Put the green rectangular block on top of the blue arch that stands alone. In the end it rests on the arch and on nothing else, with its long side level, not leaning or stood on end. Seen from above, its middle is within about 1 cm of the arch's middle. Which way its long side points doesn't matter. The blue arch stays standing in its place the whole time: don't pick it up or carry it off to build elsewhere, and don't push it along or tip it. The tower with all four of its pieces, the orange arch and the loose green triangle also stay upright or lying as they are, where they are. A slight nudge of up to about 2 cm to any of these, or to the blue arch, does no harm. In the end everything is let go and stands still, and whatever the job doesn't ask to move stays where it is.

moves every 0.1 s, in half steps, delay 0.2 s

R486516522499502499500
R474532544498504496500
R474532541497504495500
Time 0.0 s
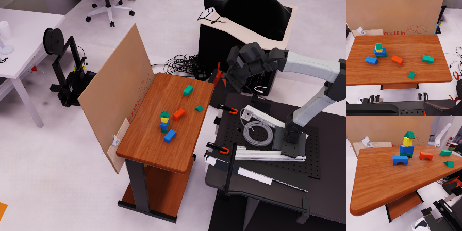C550 R559724482430566527535499594074

R466544550497504492500
R462544552498502493500
R454546564497502495500
R463538550
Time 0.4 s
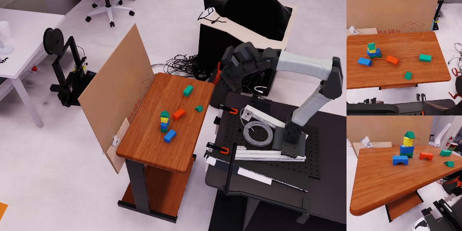C550 R555730489433569529539500592074

R463540550498500496500
R461542551498500496500
R453546565498502496500
R464542553498502496500
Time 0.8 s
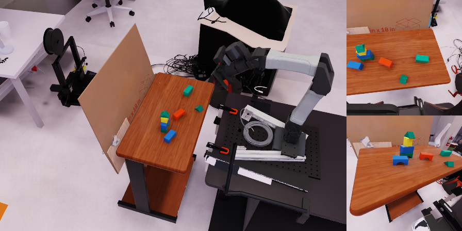C550 R550735496436571529542500591074

R466548550498502493500
R465548552498502493500
R454552564498504493500
R468548552498502493500
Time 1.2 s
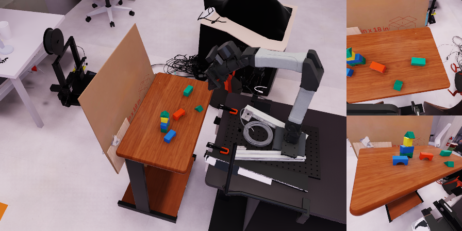C550 R545741504438573530544501590074

R472554550497502492500
R469554550497502492500
R458560562495504493500
R470556549497502492500
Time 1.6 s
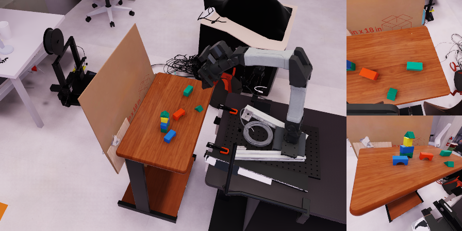C550 R538747514441575531547501588074

R476562545495504490500
R474562544494504489500
R468562549495504490500
R479566542494504489500
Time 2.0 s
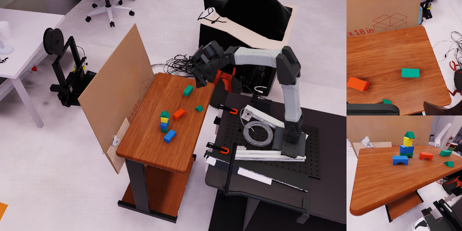C550 R532754522443576532549501587074

R491568532491504486500
R496562523492504488500
R497556519492504488500
R502554513492504488500
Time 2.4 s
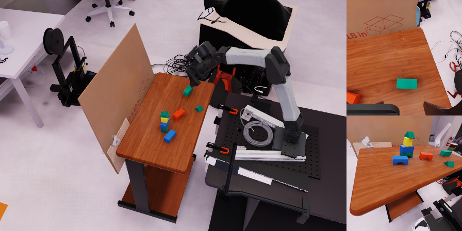C550 R526759528444577532551501586074

R504550511492504488500
R506550508492504488500
R509550508492504488500
R509552508492504488500
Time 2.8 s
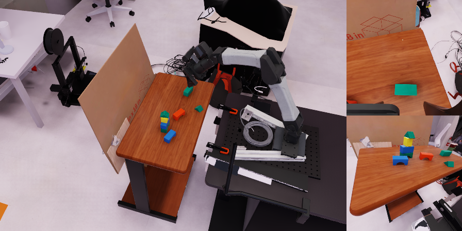C550 R524762530445577532551501586074

R509554508492504488500
R512550505492504488500
R514546502492504488500
R517540502492504488500
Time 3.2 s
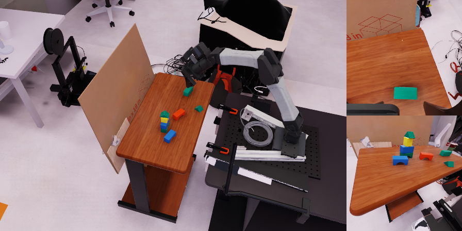C550 R522764531445577532551501586074

R517536502494504489500
R517538502494504489500
R518540500494504489500
R518536500494504489500
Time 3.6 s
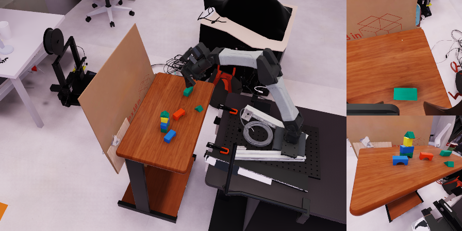C550 R522764531446578531551501586074

R514526499495504493500
R507512498
hold
hold
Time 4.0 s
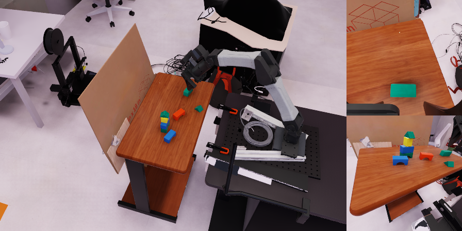C550 R524769531450581530553501585074

hold
R485500505
R470500513
R462508519
R463518518
R481530507
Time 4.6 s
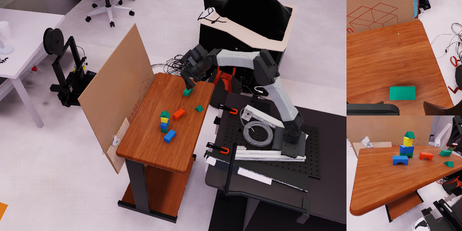C550 R521769534449580531554501584074

R490538499
R494526498
R494526498
R493528499
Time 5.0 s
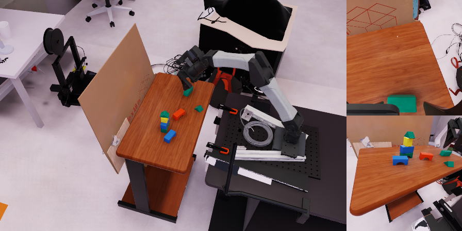C550 R519773535450581531554501584074

R493534499
R491528498
R491526498
R493526499
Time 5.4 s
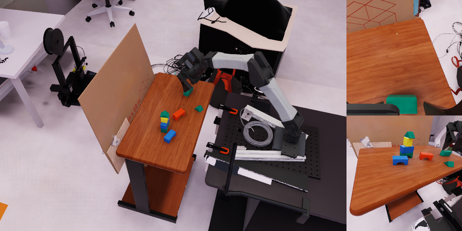C550 R520776535451581530554501584074

R493528499
R494528498
R493522499
R493518499
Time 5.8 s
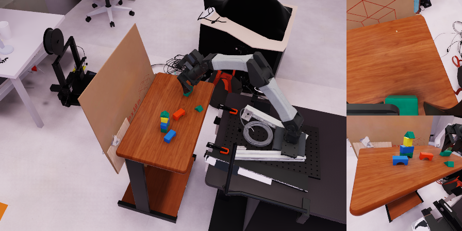C550 R520779535451581530554501584074

R492512501
R490510499
R491510498
R494512498
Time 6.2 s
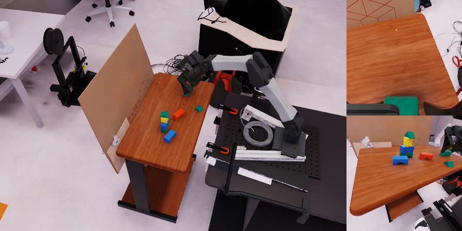C550 R520780535450581531554501584074

R496510499
R499508499
R499504499
hold
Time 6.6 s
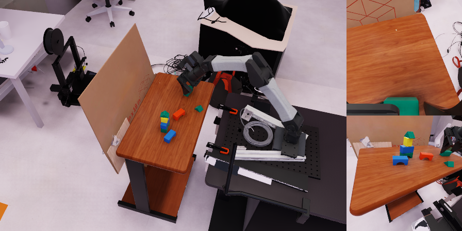C550 R520781535450581531554501584074

hold
hold
R500500500500500500460
R500500500499502499460
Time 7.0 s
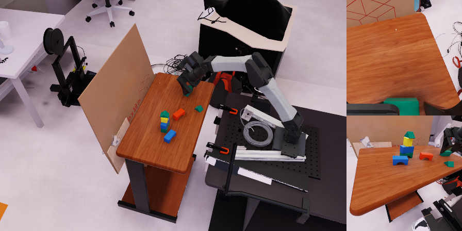C550 R519781535450581531554501584074

R500500500499502499460
R500498500500500500460
R500498500500500500460
R500498500500500500460
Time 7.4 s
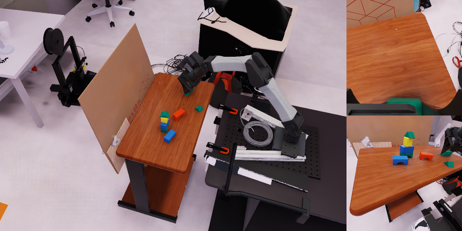C550 R519781535450581531554501584057

R501472499
R501444499
R503408473
R503376449501502501490
R504388420
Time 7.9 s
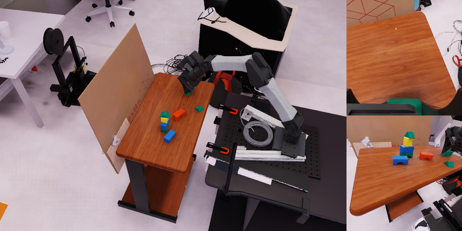C550 R520779535451582530554501584057

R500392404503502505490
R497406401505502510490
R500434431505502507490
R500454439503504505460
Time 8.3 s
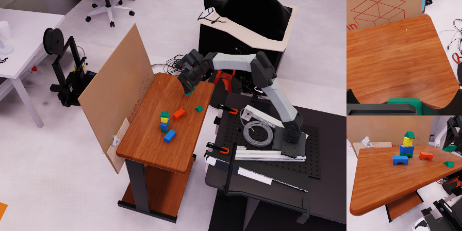C550 R520769522453583530554501584048

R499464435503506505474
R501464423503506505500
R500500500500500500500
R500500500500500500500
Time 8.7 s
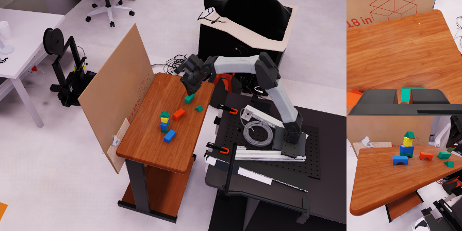C550 R521770511456585529555500583000

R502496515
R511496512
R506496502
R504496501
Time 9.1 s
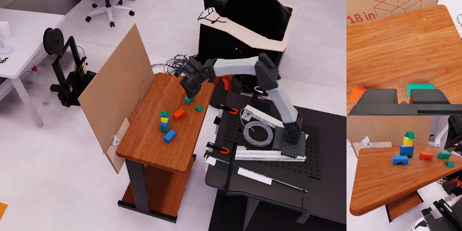C550 R520770509456585529555500583000

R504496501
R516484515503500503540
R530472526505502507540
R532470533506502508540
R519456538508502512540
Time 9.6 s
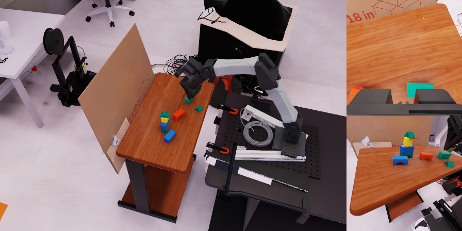C550 R522773510458586529556500583029

R498444536510498519527
R489444528511496521518
R493452520508496518500
R496458520508496515500
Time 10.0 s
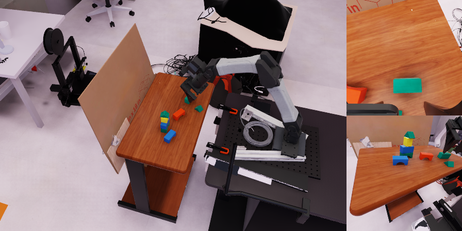C550 R526773514459586531558499581075

R499458523508496515500
R497456519508496515500
R494452513507496514500
R488450508507496514500
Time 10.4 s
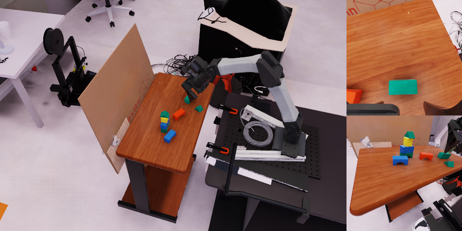C550 R528774517458585532559499581074

R486450507507496514500
R486450507507496514500
R488450505507496514500
R489456506506496511500
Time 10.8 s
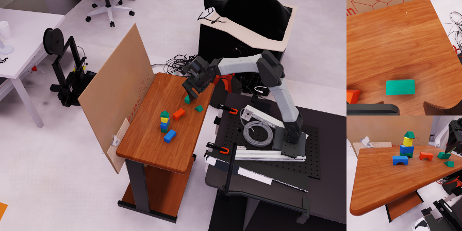C550 R528774517457584532559499581074

R493472505505496507500
R499494501
R503510500
R504512498
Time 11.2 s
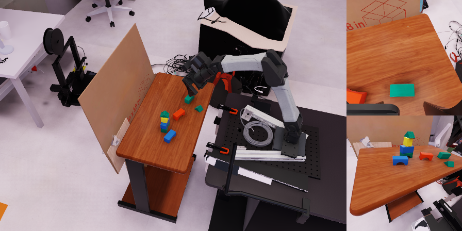C550 R526766518451580534557500582074

R504512498
R504512498
R504512498
R504512498
R504512498
R504510498
R504510498
R504510498
R504510498
R503510500
R503510500
R501508499
hold
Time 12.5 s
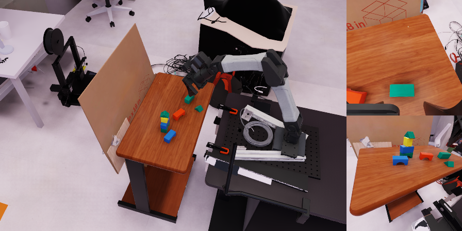C550 R526767518451581534557500582074

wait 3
R485502508
R471506515499498501500
R463510521
R463510521
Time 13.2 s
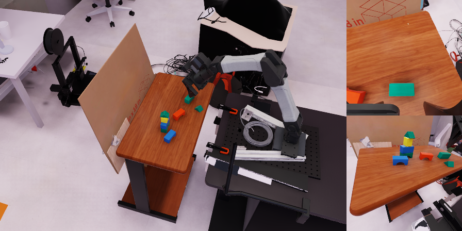C550 R525769518453582533557500582074

R475514516
R482518511
R486508509
R485510508503498505500
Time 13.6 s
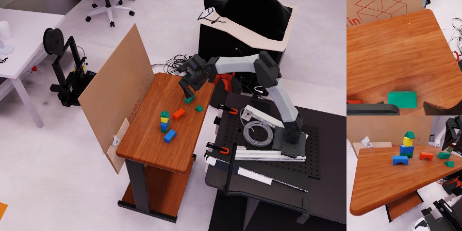C550 R522774520454583532557500582074

R485512508505498507500
R485516508505498507500
R489516506503498505500
R490516505
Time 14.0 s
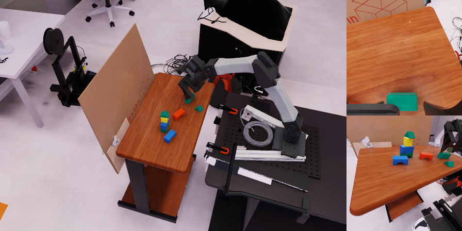C550 R522776521453582532556500583074

R490514505503500505500
R490514505503500505500
R490516505503500505500
R490512505503500505500
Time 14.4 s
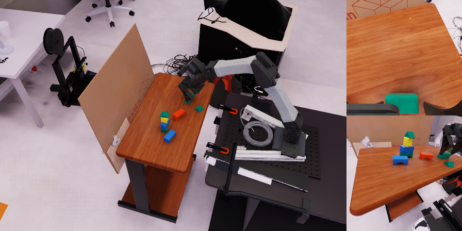C550 R522779520453583532556500583074

R490506505
R489502506
R489498506503500505500
R489498506
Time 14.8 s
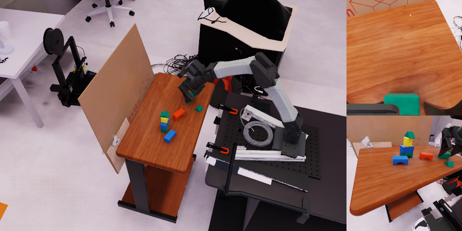C550 R522781520453582532556500583074

R490498505
R492500503
R495500503
hold
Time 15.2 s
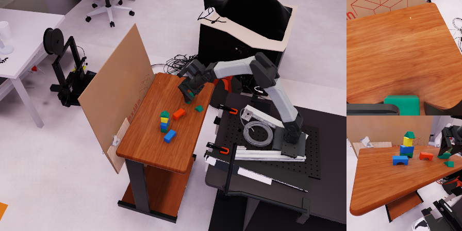C550 R521780521452581533556500583074

hold
hold
hold
hold
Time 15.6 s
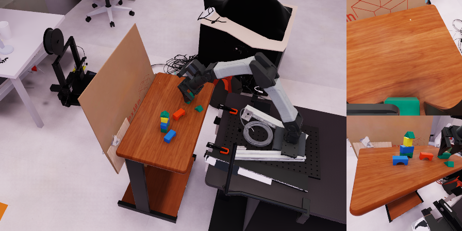C550 R521780521451581533556500583074

R501500499500500500460
R501500499500500500460
R501500499500500500460
R501500499499500499460
R501500499499500499460
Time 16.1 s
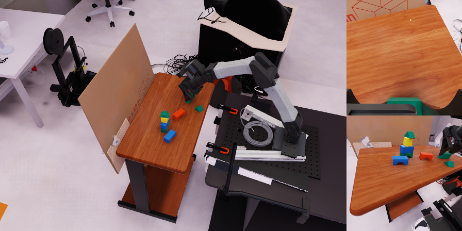C550 R521780521451581533556500583057

R501500499499500499460
R501472499
R503446497
R500410476
R493374457
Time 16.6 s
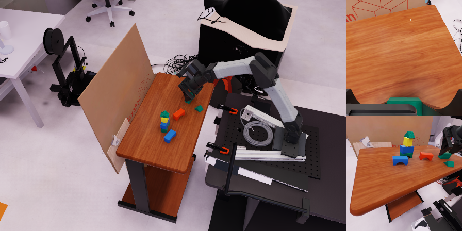C550 R521780521452581533556500583057

R486378431503502505490
R479386412505502510490
R473402401504502511490
R483430429503504508490
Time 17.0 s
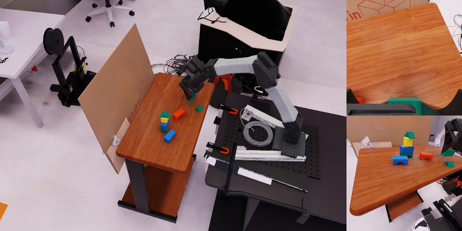C550 R521771514454583531555499583057

R492454437502508504490
R496466435502510504490
R494466425502510504490
R494458441503508505490
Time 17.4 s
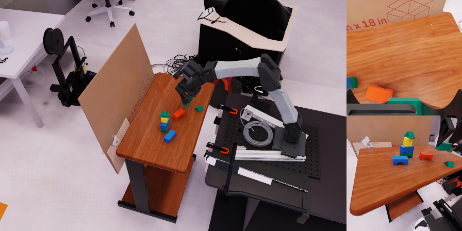C550 R517768502453583531554500584057

R480448432503506508490
R476446431504508511490
R471446424504510511490
R475444443505508512490
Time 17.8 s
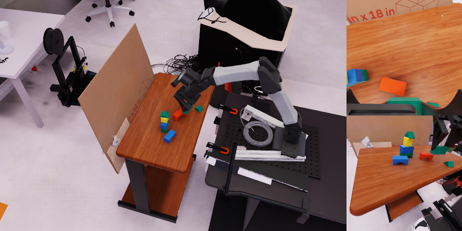C550 R516770490455584531555499584057

R468444440502508513490
R462446440504508511490
R457450430504510511490
R466464448503508508490
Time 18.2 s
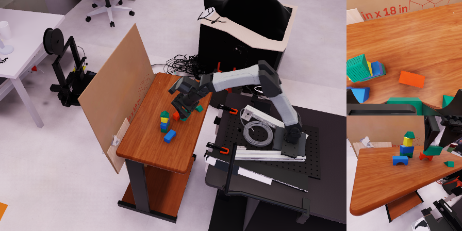C550 R513768480455584531555499584057

R472486438502508504490
R476498439500508500490
R471496439500508500490
R471488445501508501490
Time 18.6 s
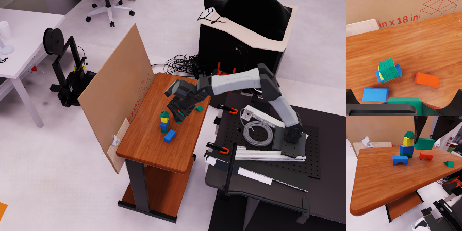C550 R507764470452582532556500583057

R477484450502508504490
R483486461502508504490
R487490470500508503490
R486492477500506503490
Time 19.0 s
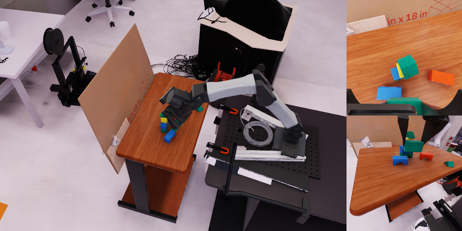C550 R503765462453582533556499583057

R487492481503506503490
R489490479503504503490
R487486478502504504490
R486486477502504504490
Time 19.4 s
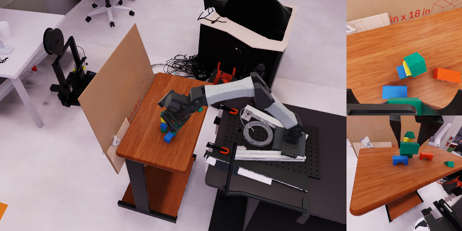C550 R502767459454582533557499582057

R487486478502504504490
R489484485502504504490
R494484489502504504490
R495484493502504504490
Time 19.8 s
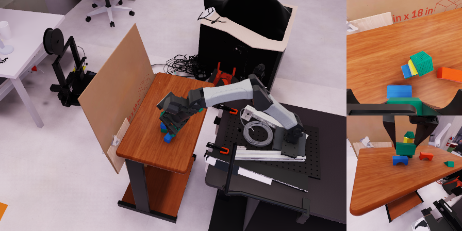C550 R500768456454582534558499582057

R494482495500504506490
R494482495500504506490
R493482493500502506490
R494482495
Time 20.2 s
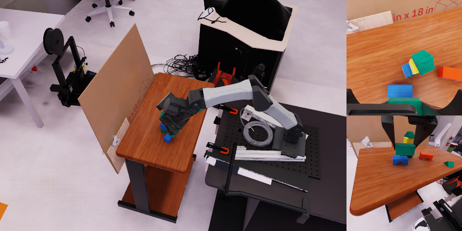C550 R501768456454582534558499581057

R494484495
R496488496
R497490500
R499492501
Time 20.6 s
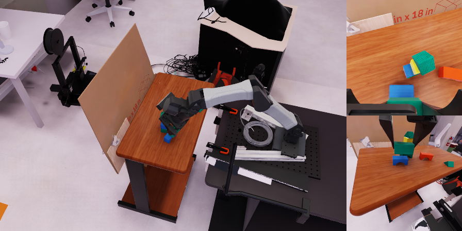C550 R500767455453581534559499581057

R499492501
R499494501
R499494501
R499494501
R501496501
R500496500
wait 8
R489502506
R477508511500498500490
R478508510
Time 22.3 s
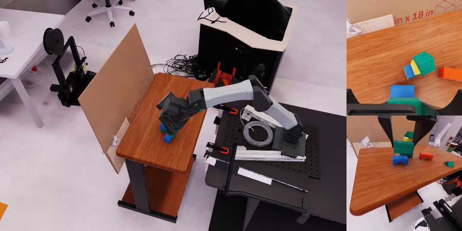C550 R500766455453581535559500581057

R482534508
R496566510502498489490
R497578513501498487490
R496570510501498487490
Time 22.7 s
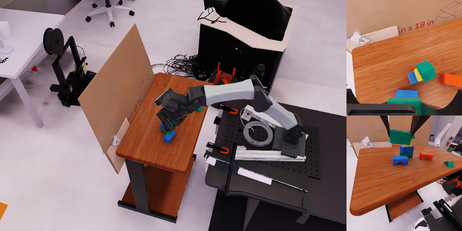C550 R496761455448578534558503581057

R496562510499498492490
R493556507500498494490
R495556506
R496558504500498494490
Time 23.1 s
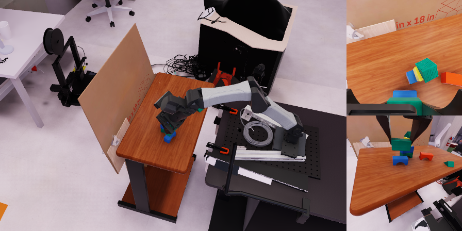C550 R496765456451580535559501581057

R500560506501496493490
R499556504501498493490
R499554504500498494490
R500550506500498494490
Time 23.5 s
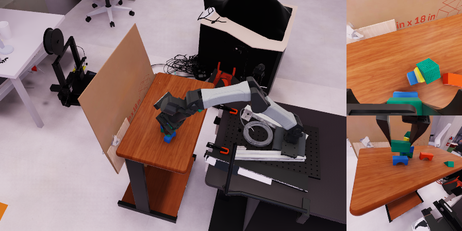C550 R496767456450580535558501581057

R500548506501498493490
R502544504499498492490
R500540506500498494490
R499540504500498494490
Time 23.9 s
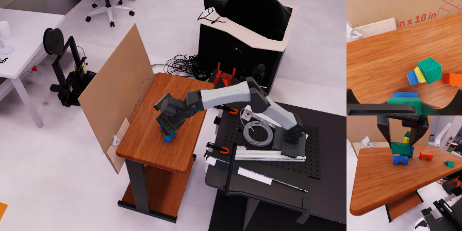C550 R496768456450580535558501581057

R499538504500498494490
R503536503500498494490
R504526501
R503510500
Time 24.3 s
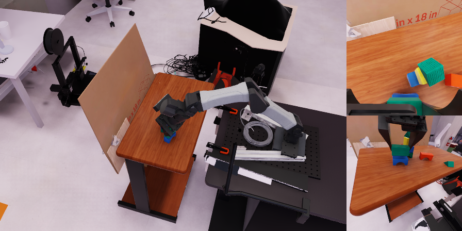C550 R495772456452580535558500581057

hold
hold
R501500499499500499518
R501500499499500499518
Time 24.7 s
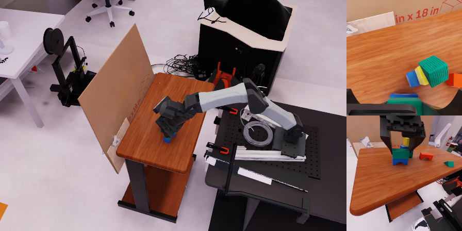C550 R495773456452581534558500582057

R501500499499500499517
hold
hold
hold
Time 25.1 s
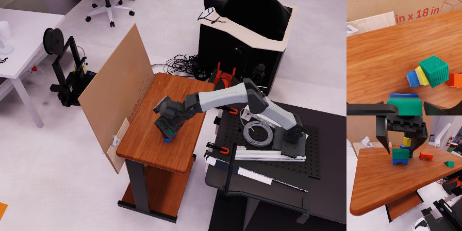C550 R495773456452581534557500582075

hold
R504476498
R505450497
R516422488
R526404480
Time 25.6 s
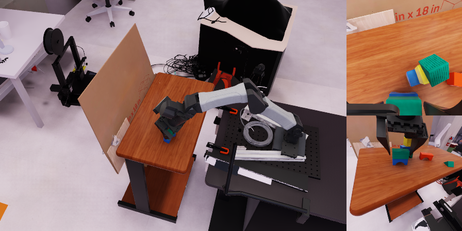C550 R496773456453582534557499582074

R542406470
R549396466
R533398468501502511500
R521416476502502513500
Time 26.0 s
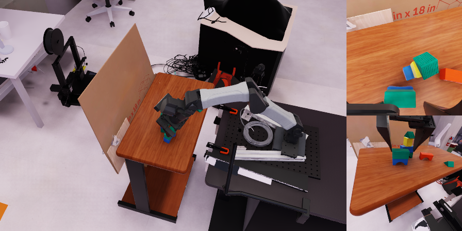C550 R500768456457584534557497582074

R509444490502502510500
R508468499503504505500
R510474501
R507474501502504504500
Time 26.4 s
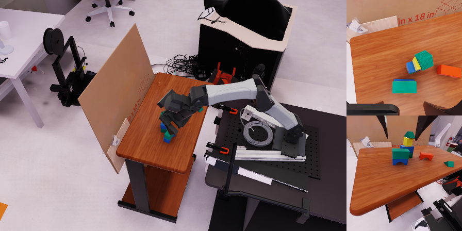C550 R502760452453582533556499583074

R506472500502504504500
R501468499502502507500
R498470496502500507500
R497478495
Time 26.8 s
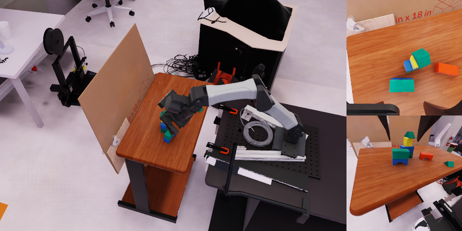C550 R503759453455582535558498581074

R497494495
R497508497
R497512500
R497512500
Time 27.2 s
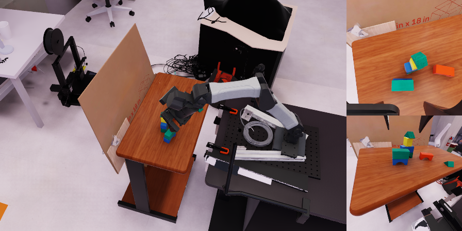C550 R503755452452580535558499581074

R497512500
R497512500
R497512500
R497510500
R497510500
R499510501
R499510501
R499510501
R500510500
R500510500
R500508500
R500504500
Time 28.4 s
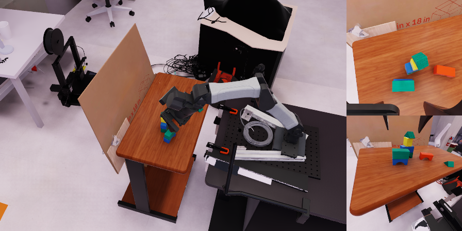C550 R503756452452580535558499581074

hold
hold
hold
hold
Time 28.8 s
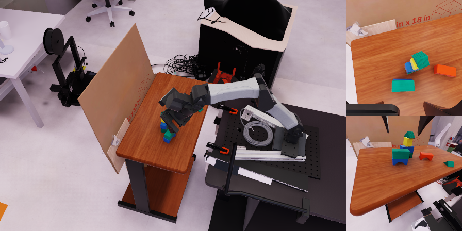C550 R503757452453581535558499581074

hold
hold
hold
hold
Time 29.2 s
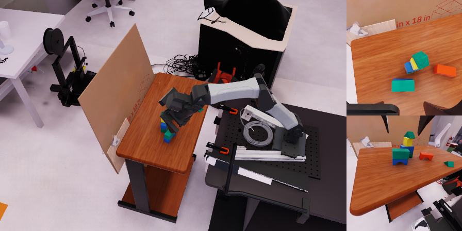C550 R503757452453581535558499581074

hold
hold
hold
hold
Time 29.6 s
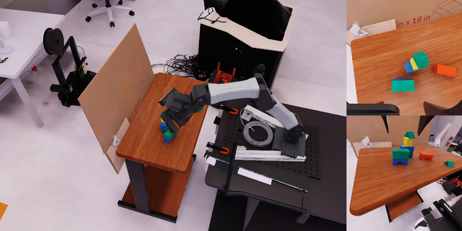C550 R503757452453581535558499581074

hold
hold
hold
hold
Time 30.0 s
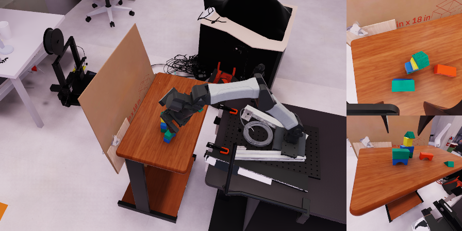C550 R503757452453581535558499581074

done
